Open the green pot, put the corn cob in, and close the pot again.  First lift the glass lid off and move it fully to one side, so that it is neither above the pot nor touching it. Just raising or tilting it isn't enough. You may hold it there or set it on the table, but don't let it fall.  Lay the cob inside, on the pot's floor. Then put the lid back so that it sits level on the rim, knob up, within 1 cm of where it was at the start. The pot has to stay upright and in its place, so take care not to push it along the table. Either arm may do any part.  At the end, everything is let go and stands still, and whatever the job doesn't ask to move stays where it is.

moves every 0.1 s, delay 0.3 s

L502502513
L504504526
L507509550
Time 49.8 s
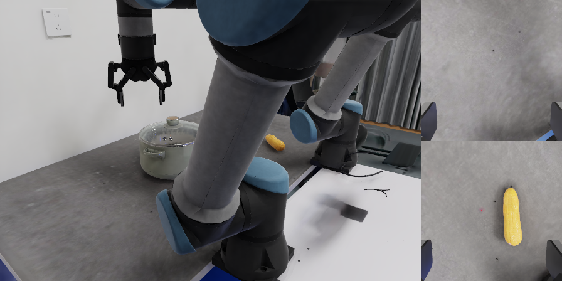C523 R552558556501600501598499521085 L461558429499600499597501522085

L509511564
L511513576
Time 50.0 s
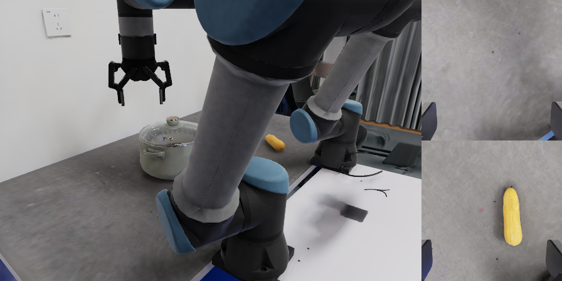C523 R552558556501600501598499521085 L461559433499600499597501522085

L511513577
L511514577500500499500
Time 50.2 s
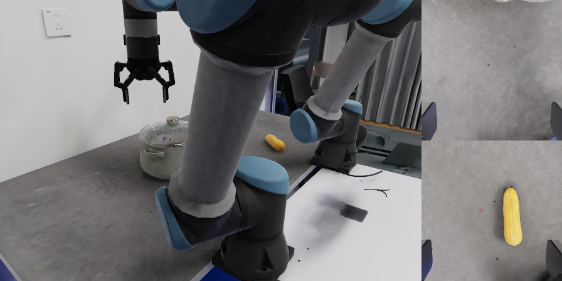C523 R552558556501600501598499521085 L462560441499600499597501522085

L511514577
L511514576
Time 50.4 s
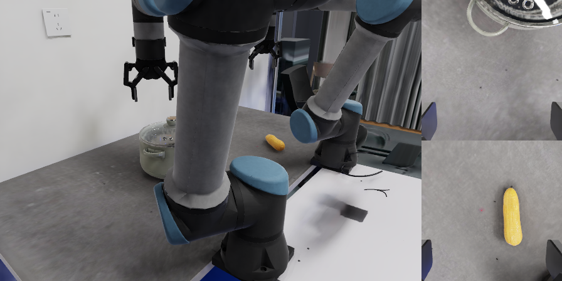C523 R552558556501600501598499521085 L464563458499600499597502522085

L512513575
L510511560
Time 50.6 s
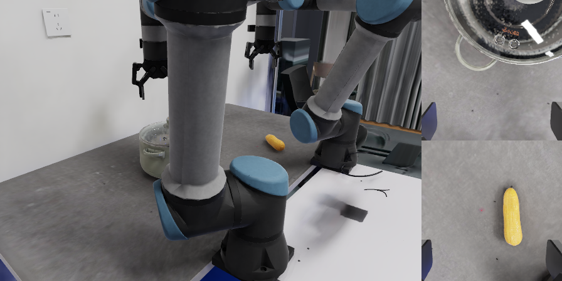C523 R552558556501600501598499521085 L465565469499600499597501522085

L508509546500500499500
L504505522
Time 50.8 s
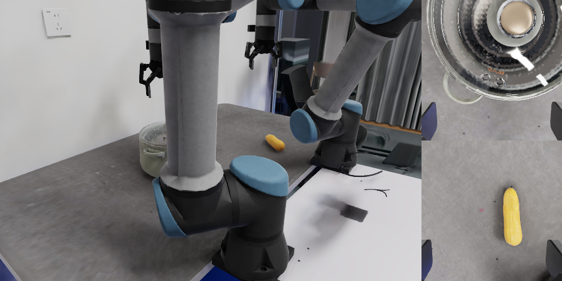C523 R552558556501600501598499521085 L467568486499600499597501522085

L502503509
hold
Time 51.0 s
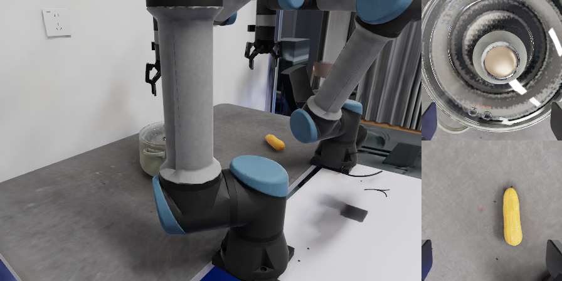C523 R552558556501600501598499521085 L468569494500600499597501522085

hold
L501510499
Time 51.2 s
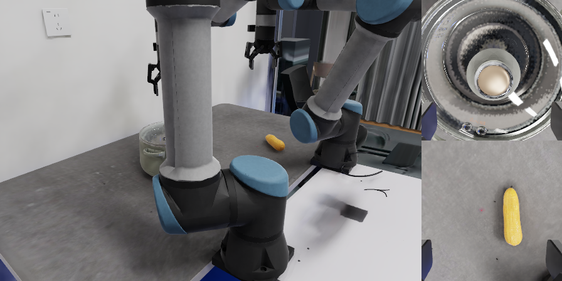C523 R552558556501600501598499521085 L469569498500600500597500523085

L500519500
L500535500
L500546500
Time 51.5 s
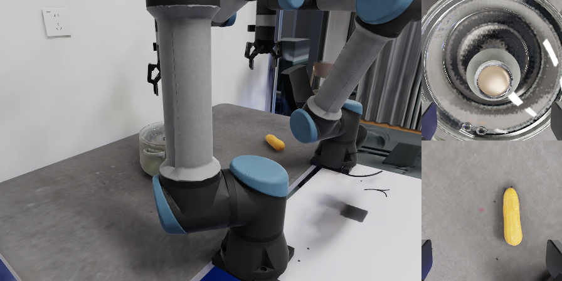C523 R552558556501600501598499521085 L469570498500600500597500522085

L500547499
L500541498
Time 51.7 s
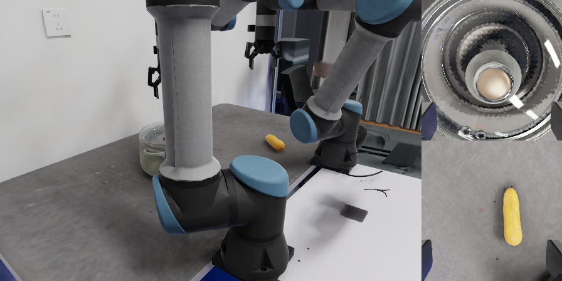C523 R552558556501600501598499521085 L469573498500600500597500522085

L500528498
L500521498
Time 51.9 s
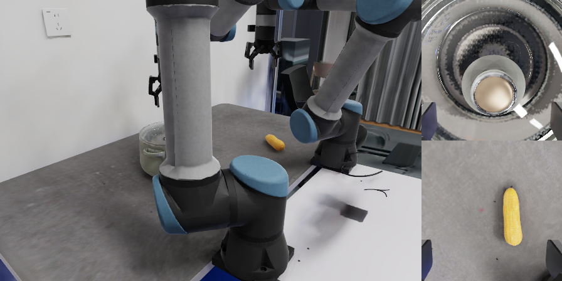C523 R552558556501600501598499521085 L469584498500600500597500522085

L500511498
L500507498
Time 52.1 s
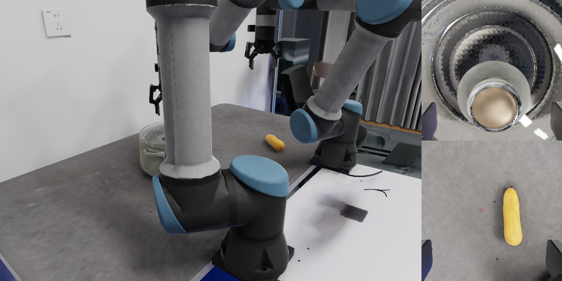C523 R552558556501600501598499521085 L469589498500600500597500522085

L500503498
L500502498
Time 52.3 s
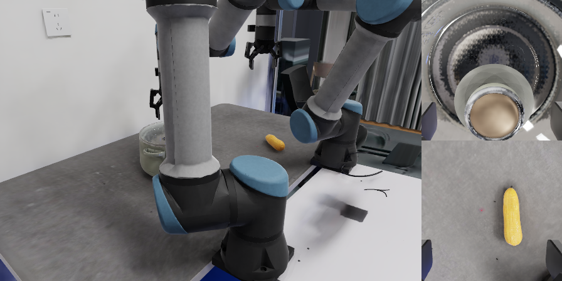C523 R552558556501600501598499521085 L469591498500600500597500522085

L500502498
L500502498
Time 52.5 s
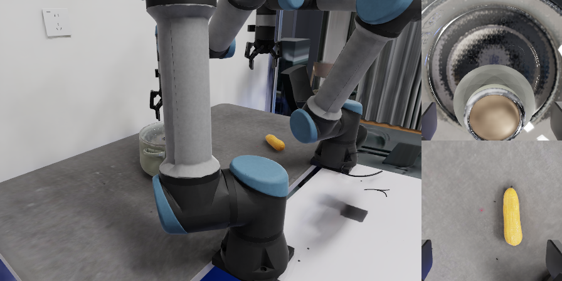C523 R552558556501600501598499521085 L469592498500600500597500522085

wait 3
L500501499500500500460
L501502499500500500460
L501501499500500500460
L500500500500500500460
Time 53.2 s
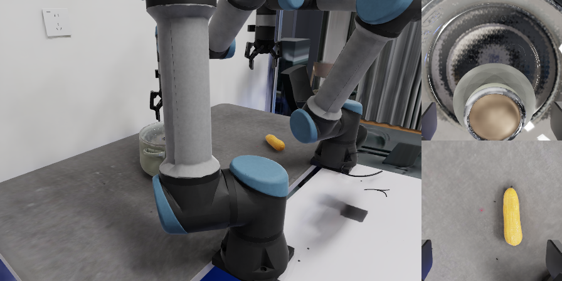C523 R552558556501600501598499521085 L469592498500600500597500522085

L500499501500500500460
L500499501500500500460
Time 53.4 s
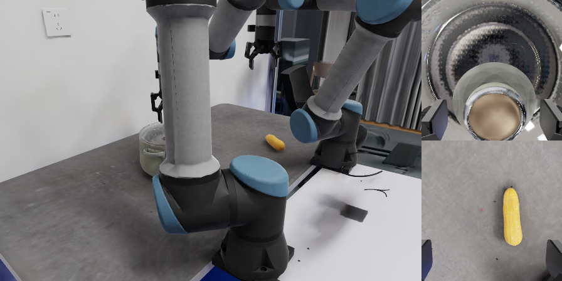C523 R552558556501600501598499521085 L469592498500600500597500522062

L500499501501500500460
L500499501501500500460
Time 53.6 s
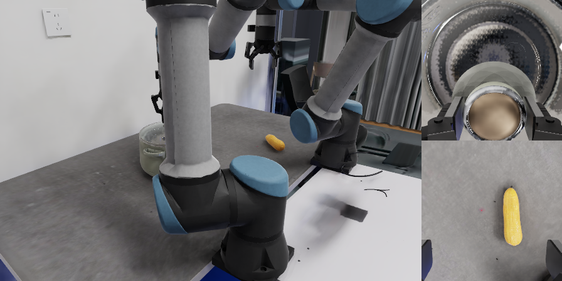C523 R552558556501600501598499521085 L469593497500600499597500522043

L500492501500500500460
L500485500
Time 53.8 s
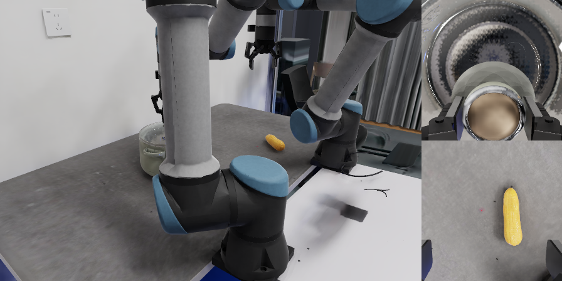C523 R552558556501600501598499521085 L469593498500600499597500522043

L498469496
L495457491
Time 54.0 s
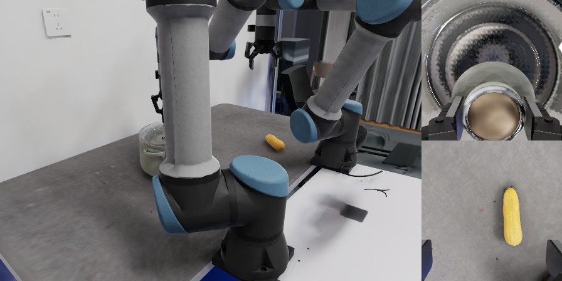C523 R552558556501600501598499521085 L469592498500600500597500522043

L486461473
L477474457
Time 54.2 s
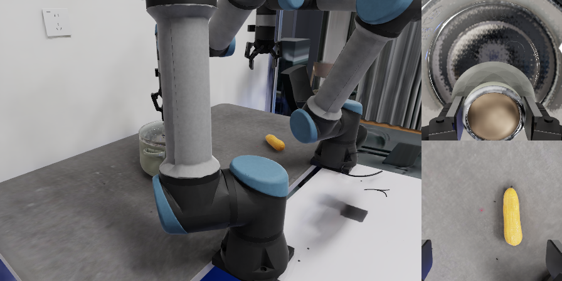C523 R552558556501600501598499521085 L469590497501600499597500522043

R504512497 L469488440
R508525495500499500500 L466493434
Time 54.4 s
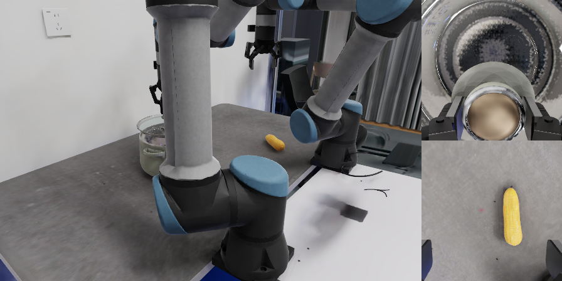C523 R552558556501600501598499521085 L467580494501600499597500522043

R515547490500497500500 L464498429
R519560487500496500500 L464498429
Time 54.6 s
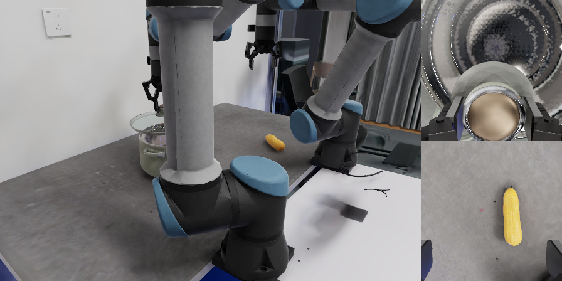C523 R553559556501600501598499521085 L462578483501600499597500522043

R523571484500496500500 L464499428
R523572484500496501500 L464498428
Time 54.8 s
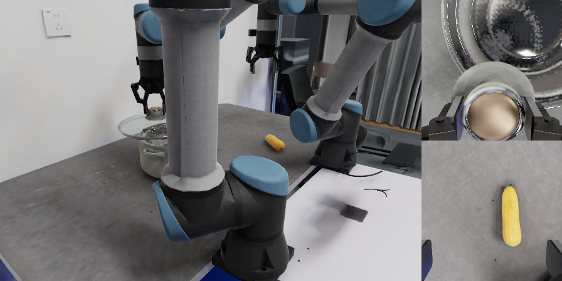C523 R555567554501600501597499523085 L456578470501600499597500522043

R523571485500496501500 L464499429
R523570485499496501500 L465499430
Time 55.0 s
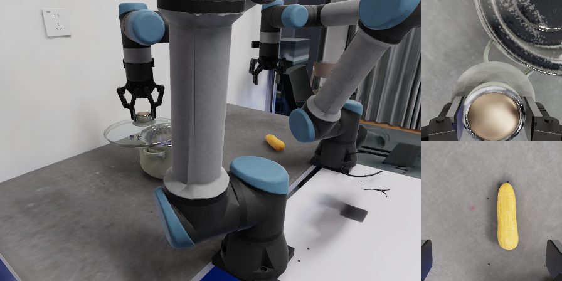C523 R559580551501600501597499526085 L449578457501600499597500522043

R518555488 L473499445
R513542491500498500500 L479499458
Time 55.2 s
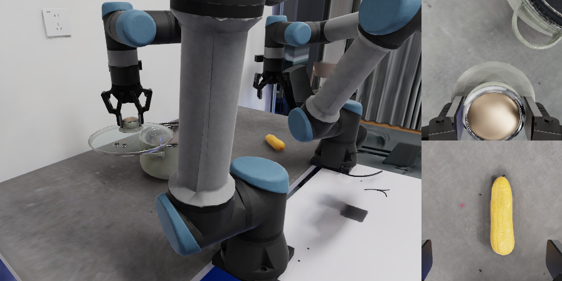C523 R564593548500600500596500528085 L443578444501600499597500522043

R506520496 L490499480
R503509499 L495500491
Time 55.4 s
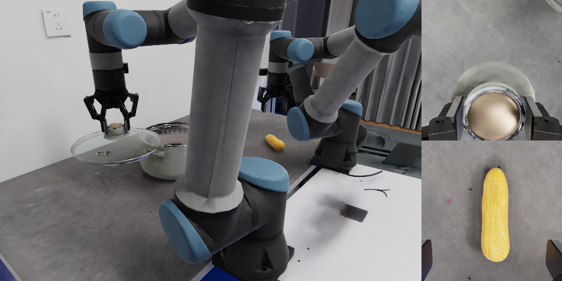C523 R568605546500600499595500530085 L437578432501600499597500522043

L500500499
hold
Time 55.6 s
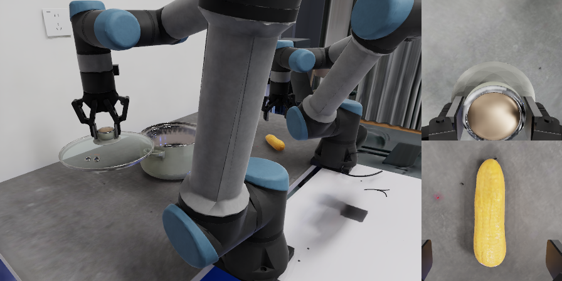C523 R569610545500600500595500531085 L435578427501600499597499522043

hold
hold
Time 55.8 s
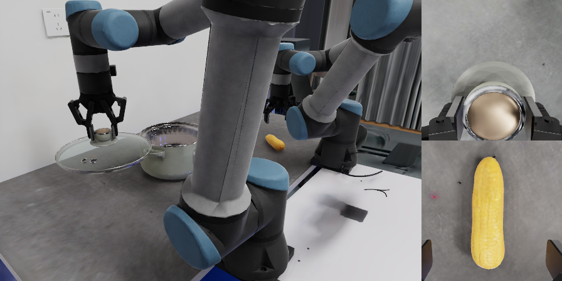C523 R569610545500600500595500531085 L435578427501600499597500522043

hold
R500509500
R499518500
R499536499
R498546499
R499547499
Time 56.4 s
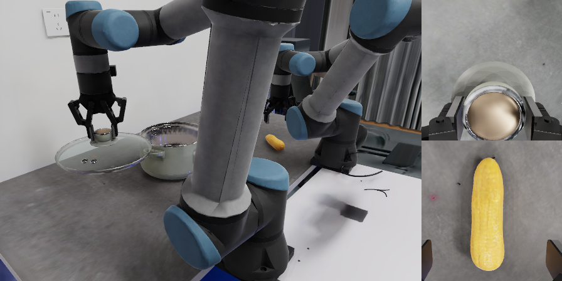C523 R569612545500600500595500531085 L435578427501600499597500522043

R499540499
R500528499
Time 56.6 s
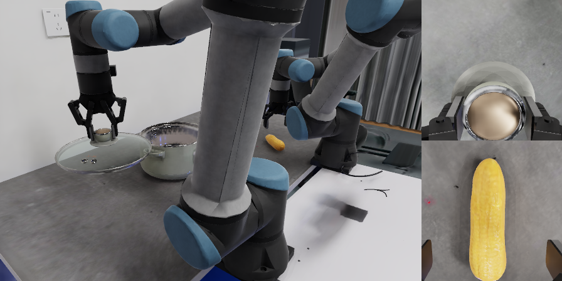C523 R569621545500600500595500531085 L435578427500600499597500522043

R500520499
R500509499
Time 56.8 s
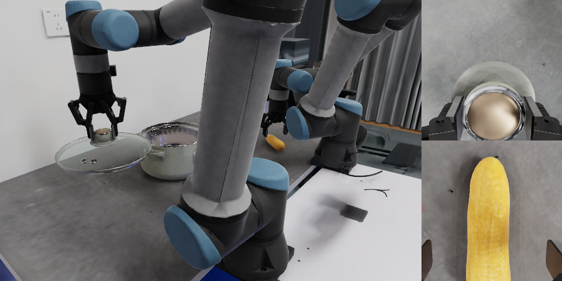C523 R569627545500600500595500531085 L435578427500600499597500522043

R500504499
hold
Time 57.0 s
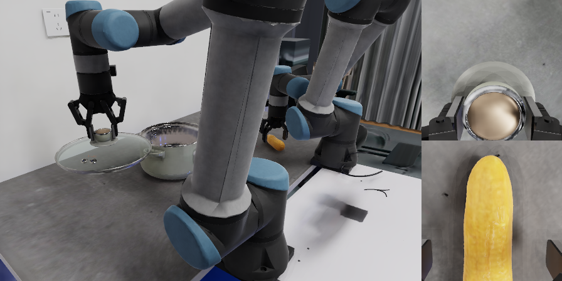C523 R569633545500600500595500531085 L435578427500600499597500522043

hold
R500500500500501500460
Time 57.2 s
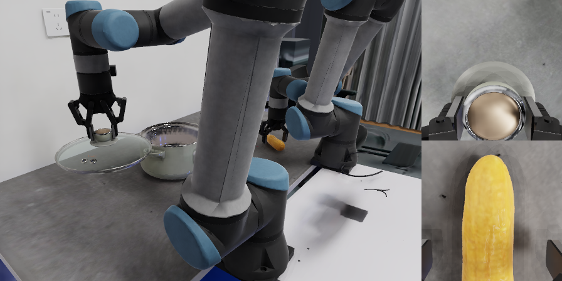C523 R569634545500600500595500531085 L435578427500600499597500522043

R500501500500501500460
R500501500500501500460
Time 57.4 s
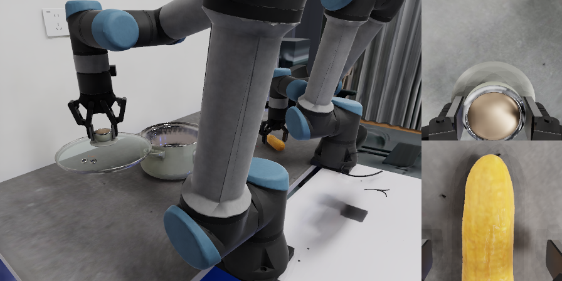C523 R569634545500600500595500531085 L435578427500600499597500522043

R500501500500500500460
R500500500500500500460
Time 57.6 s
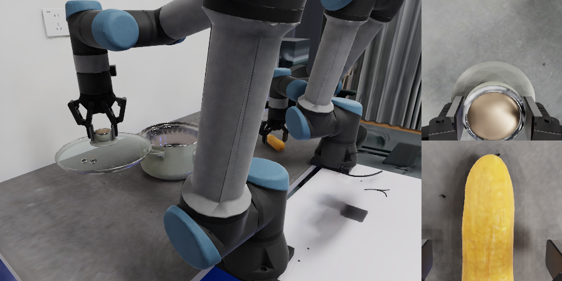C523 R569634545500600500595500531077 L435578427500600499597500522043

R500500500500500500460
R500500500500500500466
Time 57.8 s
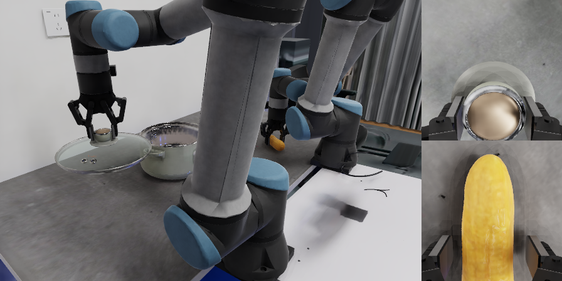C523 R569634545500600500595500530050 L435578427500600499597500522043

R500500500500500500467
R500491500500500500467
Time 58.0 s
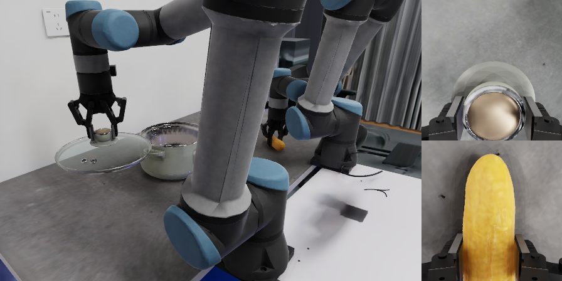C523 R569634545500600500595500530033 L435578427500600499597500522043

R499481500500500500467
R489466496
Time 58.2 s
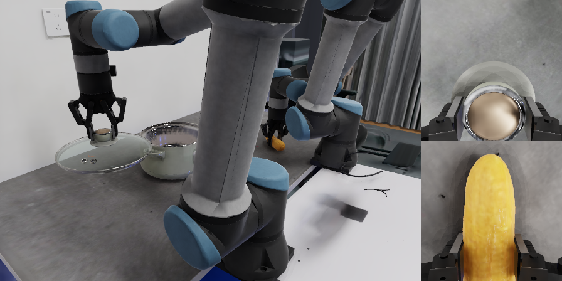C523 R569634545500600500595500530033 L435578427500600499597500522043

R479458492
R462455484
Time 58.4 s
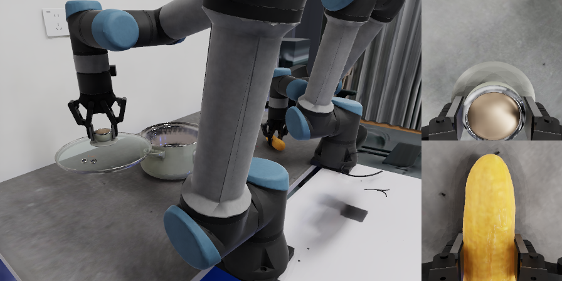C523 R569631545500600500595500530033 L435578427500600499597500522043

R451458479
R443461474
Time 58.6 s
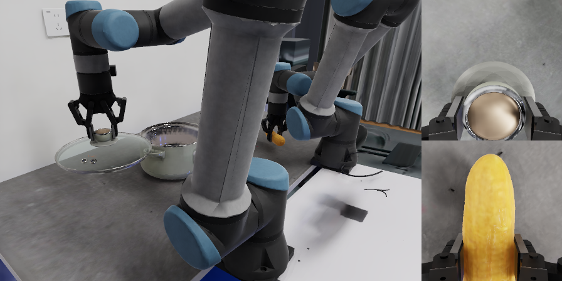C523 R565624543500600500595500530033 L435578427500600499597500522043

R442461474
R443462474
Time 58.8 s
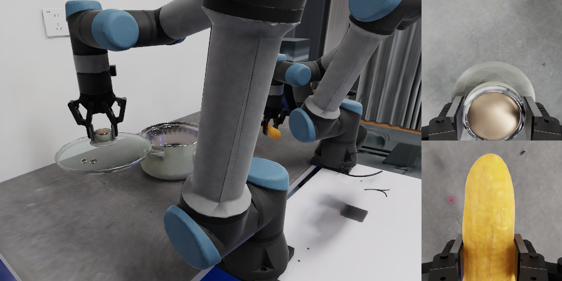C523 R560618541500600500595500530033 L435578427500600499597500522043

R442462475
R442464474
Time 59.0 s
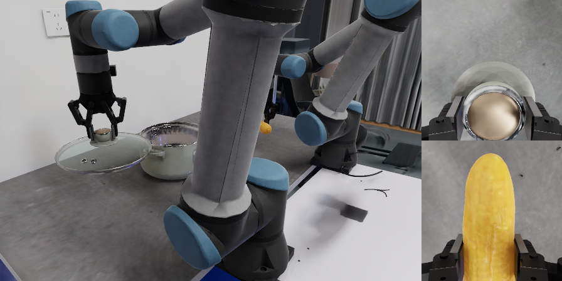C523 R549611536500600500595500530033 L435578427500600499597500522043

R441466474
R439472472
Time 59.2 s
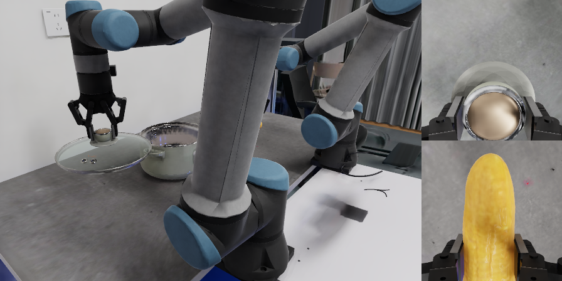C523 R539604531500600500595500530033 L435578427500600499597500522043

R436477471
R435486470
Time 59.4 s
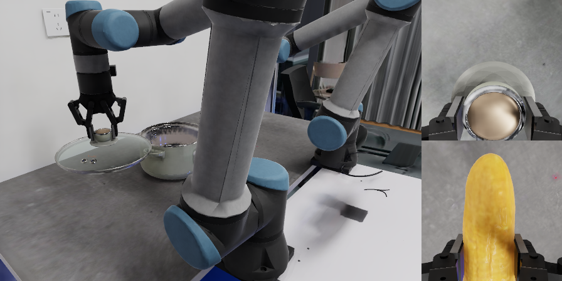C523 R526596524500600500595500530033 L435578427500600499597500522043

R434492470
R434500470
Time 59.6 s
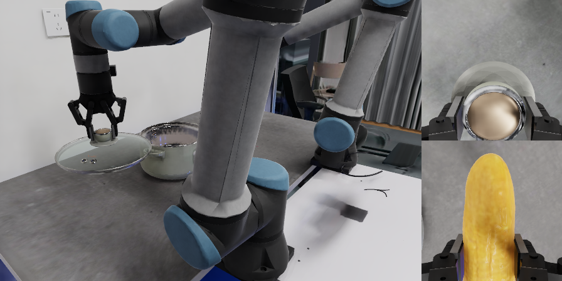C523 R517592520500600500595500530033 L435578427500600499597500522043

R433504470
R435507470
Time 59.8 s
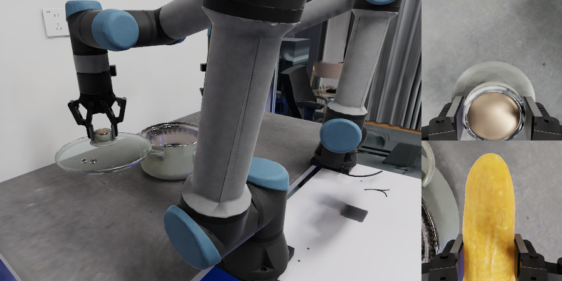C523 R502590513500600500595500530033 L435578427500600499597500522043

R436507471
R450505477
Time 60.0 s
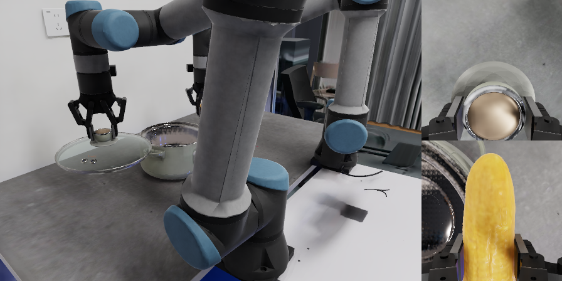C523 R490590508500600500595500530033 L435578427500600499597500522043

R463504483
R482502492
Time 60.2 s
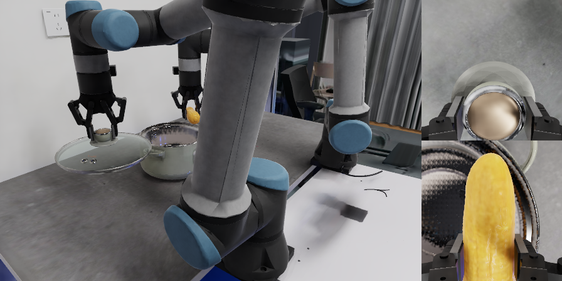C523 R481591503500600500595500530033 L435578427500600499597500522043

R492501496
hold
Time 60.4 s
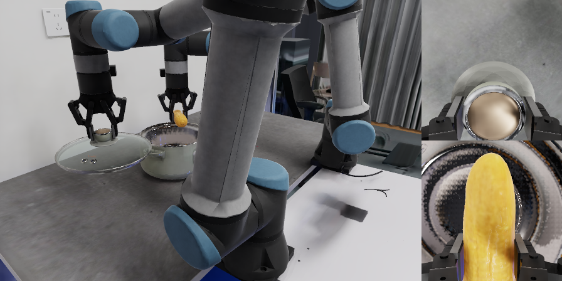C523 R471592499500600500595500530033 L435578427500600499597500522043

hold
hold
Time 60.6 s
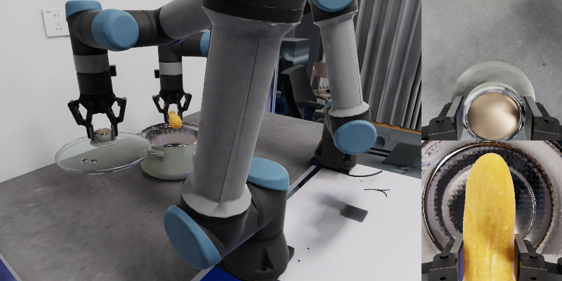C523 R469593498500600500595500530033 L435578427500600499597500522043

hold
R500513500
R500525500
R500548499
R501562498
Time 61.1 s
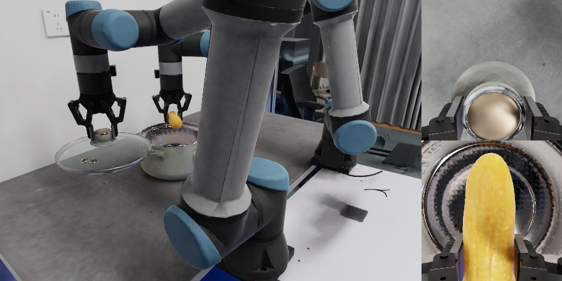C523 R469593498500600500595500530033 L435578427500600499597500522043

R501560497
R502548498
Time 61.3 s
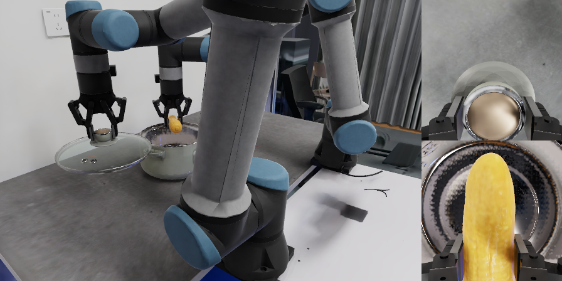C523 R469600498500600500595500530033 L435578427500600499597500522043

R501531499
R502523499
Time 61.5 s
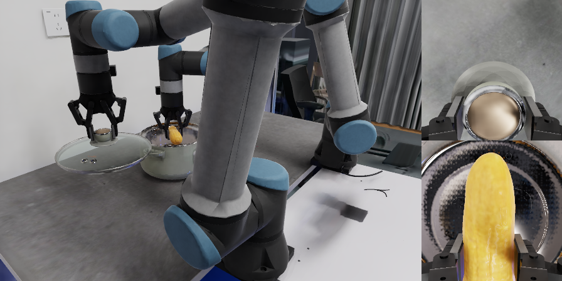C523 R469610497500600500595500530033 L435578427500600499597500522043

R501512499500500500537
R501507499500500500537
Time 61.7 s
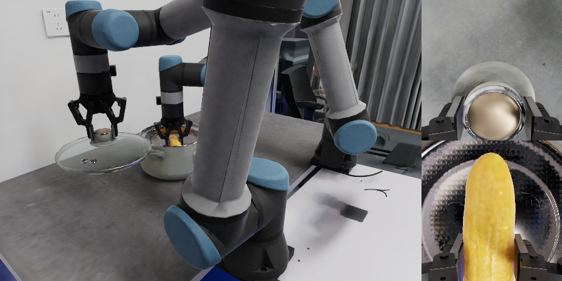C523 R469619497500600500595500530033 L435578427500600499597500522043

R501503500500500500537
R501502500500500500530
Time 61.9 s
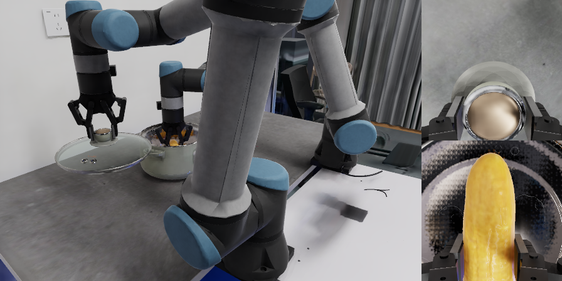C523 R469621497500600500595500530033 L435578427500600499597500522043

R501501500500500500518
R501501500500500500507
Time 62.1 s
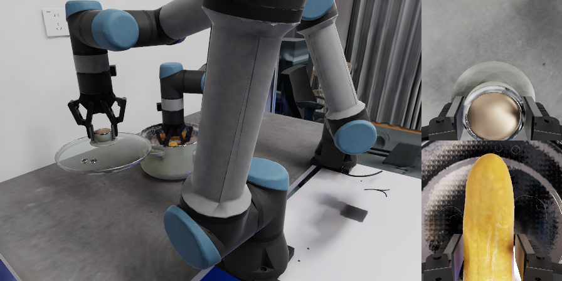C523 R469622497500600500595500530046 L435578427500600499597500522043

hold
hold
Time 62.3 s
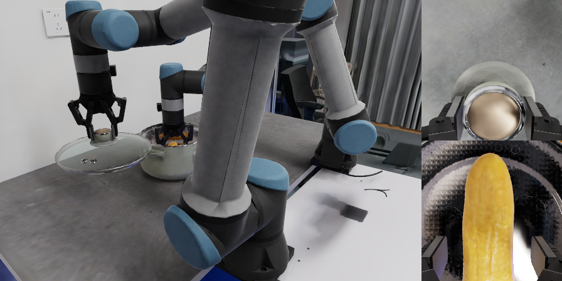C523 R469622497500600500595500530067 L435578427500600499597500522043

hold
hold
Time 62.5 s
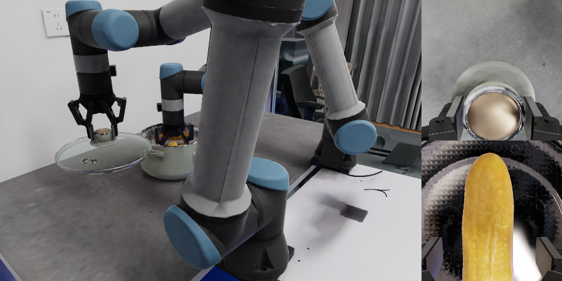C523 R469622497500600500595500530070 L435578427500600499597500522043

R500489500500500500515
R500477500500500500515
R499454500500500500515
R499440500
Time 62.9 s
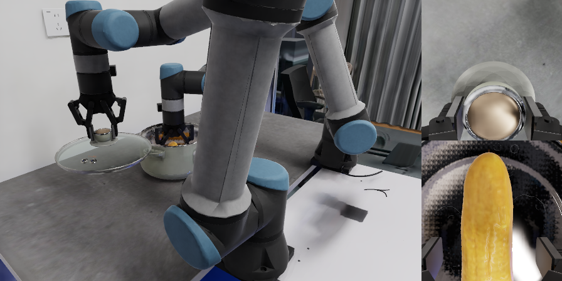C523 R469622497500600500595500530071 L435578427500600499597500522043

R501429502 L506500512
R504429504 L512500523
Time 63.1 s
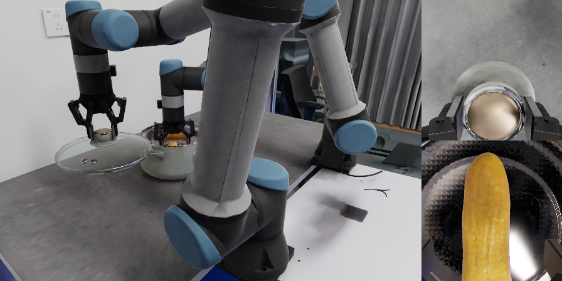C523 R470616497501600500595499530085 L435578427500600499597500522043

R515442514 L522500545
R526456522 L529500557
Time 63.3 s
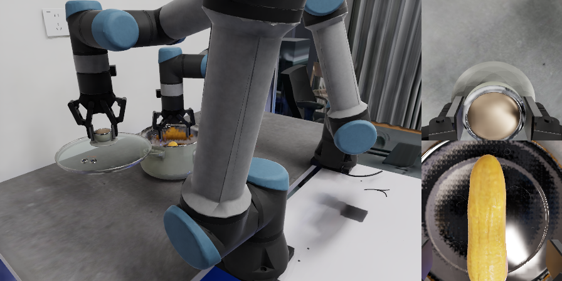C523 R470603497501600500595499530085 L435578427500600499597500522043

R542476535 L534499569
R551486541 L535499570
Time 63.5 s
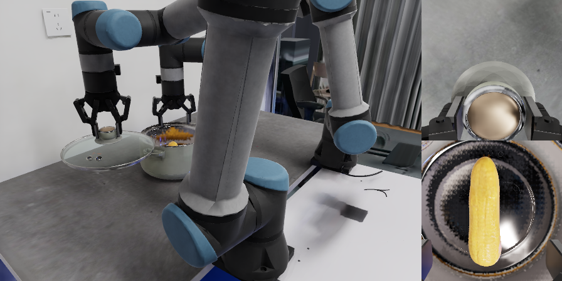C523 R471592498501600500595499530085 L438578434500600499597500523043

R557493546 L535500572
R557493545 L536500571
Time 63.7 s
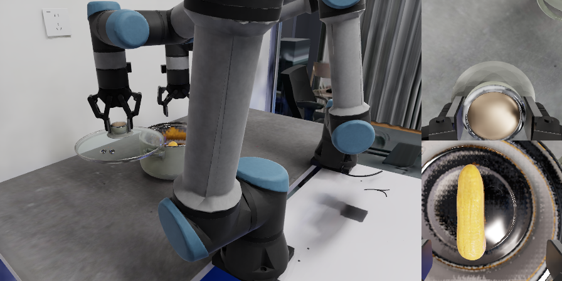C523 R476588502500600500595500530085 L443578443500600499597500523043

R557493546 L536500572
R558494545 L536499572
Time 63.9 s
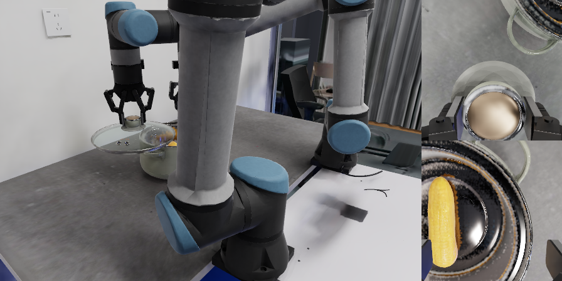C523 R489586512500600500595500530085 L450577459500600499597500523043

R556494544 L534503569
R554495542 L532506564
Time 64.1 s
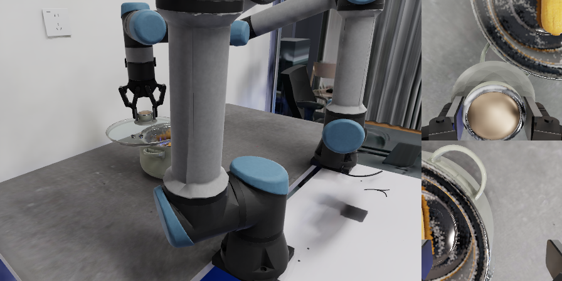C523 R499585521500600500595500530085 L456577472500600499597500523043

R543496534 L523521547
R532496525 L516533531
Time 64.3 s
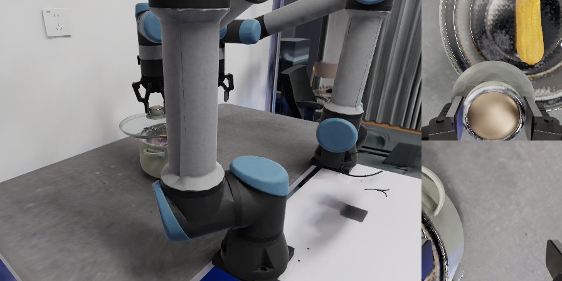C523 R509584529500600500595500530085 L462578484500600499597500523043

R516497512 L507534513
R507498505 L505526506
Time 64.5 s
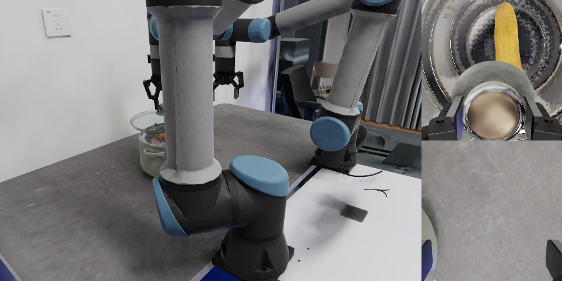C523 R518584536500600500595500530085 L467580494500600500597500522043

L502518502
L502516501
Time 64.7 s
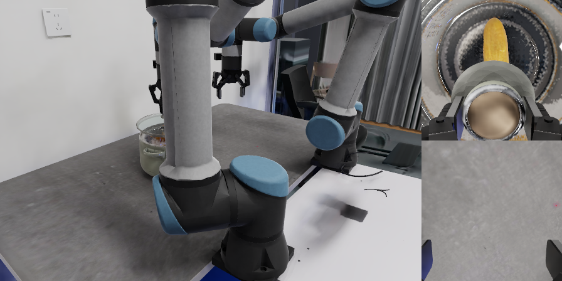C523 R522583539500600500595500530085 L468587497500600500597500523043

L502510501
L502506500
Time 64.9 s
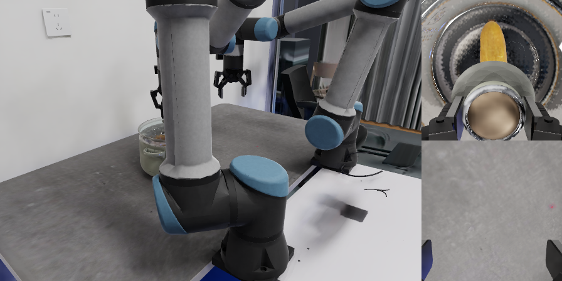C523 R522583539500600500595500530085 L468590497500600500597500523043

L502502501
L501502501
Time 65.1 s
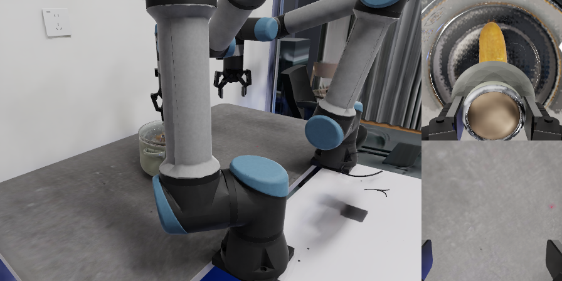C523 R522583539500600500595500530085 L468592497500600500597500523043

L501502501
L501502501
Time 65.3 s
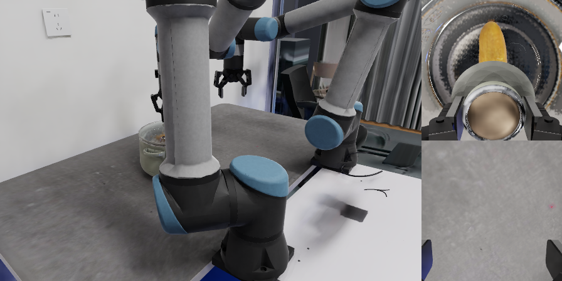C523 R522583539500600500595500530085 L469592497500600500597500523043

hold
hold
hold
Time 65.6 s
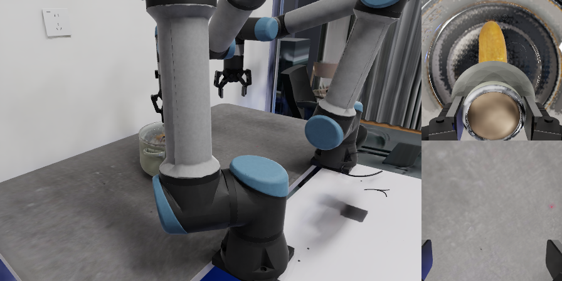C523 R522583539500600500595500530085 L469592497500600499597500522043

L501500501501500500540
L501501501501500500540
L501501500500500500540
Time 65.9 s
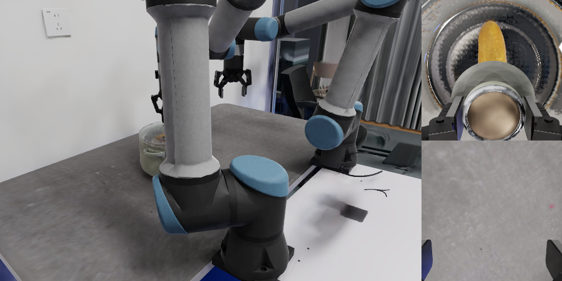C523 R522583539500600500595500530085 L469593498500600499597500522043

L500501499500500500536
L500489499500500500523
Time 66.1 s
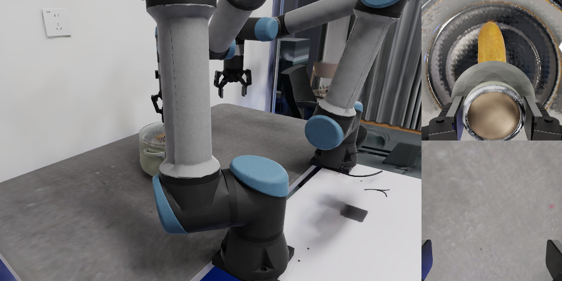C523 R522583539500600500595500530085 L469593498500600500597500522049

L500478500500500500511
L500457499
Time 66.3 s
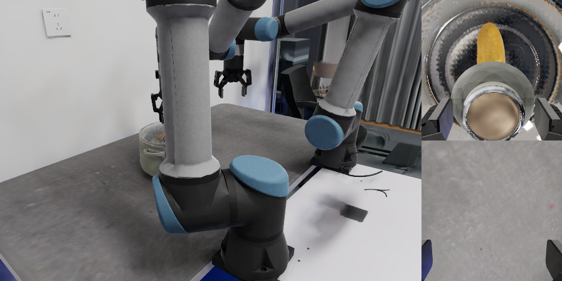C523 R522583539500600500595500530085 L469593498500600500597500522074

L500446499
L500449500
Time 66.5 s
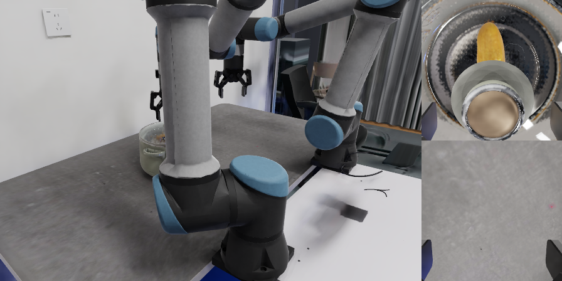C523 R522583539500600500595500530085 L469589498500600500597500522085

L499460500
L499480500
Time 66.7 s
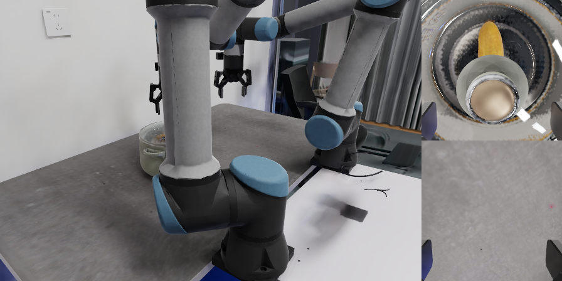C523 R522583539500600500595500530085 L469580498501600499597500522085

L500490499
hold
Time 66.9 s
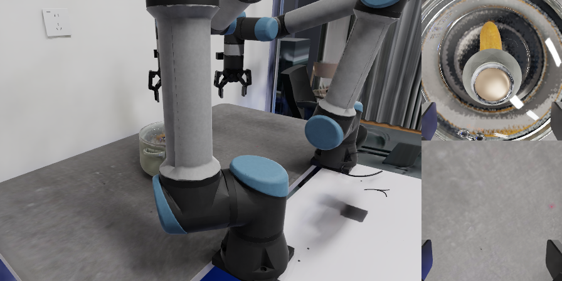C523 R522583539500600500595500530085 L469572498501600499597500522085

hold
hold
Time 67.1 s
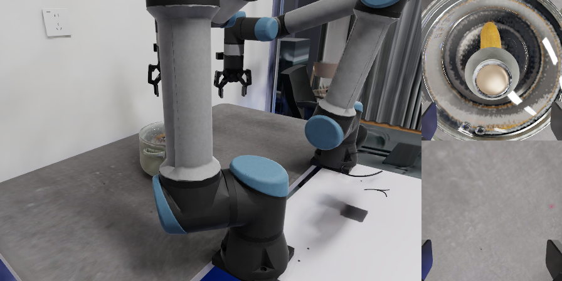C523 R522583539500600500595500530085 L469570498500600500597500522085

hold
hold
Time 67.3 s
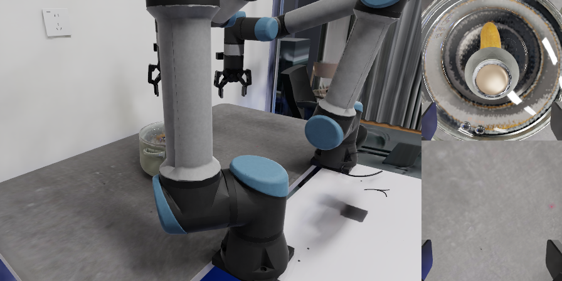C523 R522583539500600500595500530085 L469570498500600500597500522085

hold
hold
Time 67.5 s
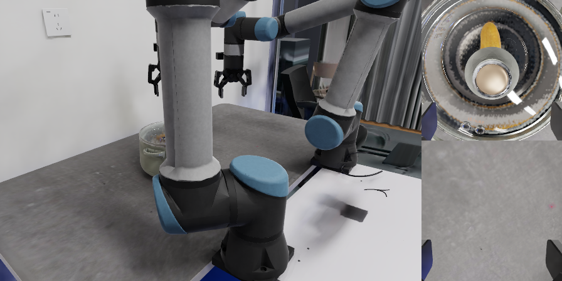C523 R522583539500600500595500530085 L469570498500600500597500522085

hold
hold
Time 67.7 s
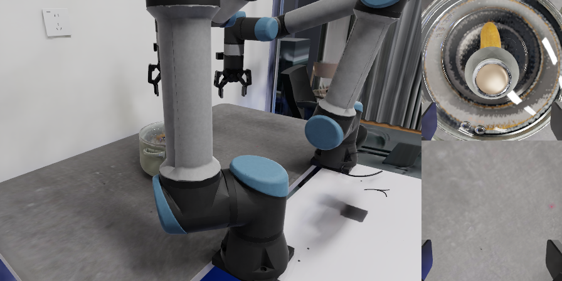C523 R522583539500600500595500530085 L469570498500600500597500522085

hold
hold
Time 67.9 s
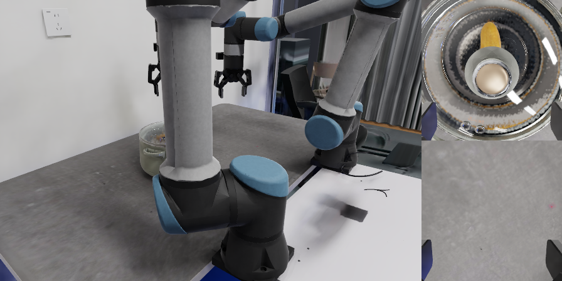C523 R522583539500600500595500530085 L469570498500600500597500522085

hold
hold
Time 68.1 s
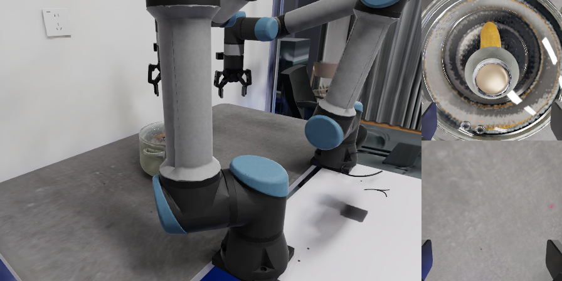C523 R522583539500600500595500530085 L469570498500600500597500522085

hold
hold
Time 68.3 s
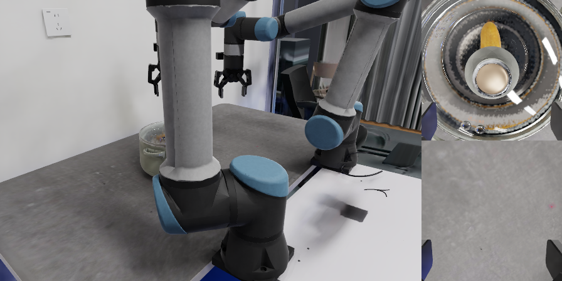C523 R522583539500600500595500530085 L469570498500600500597500522085

done
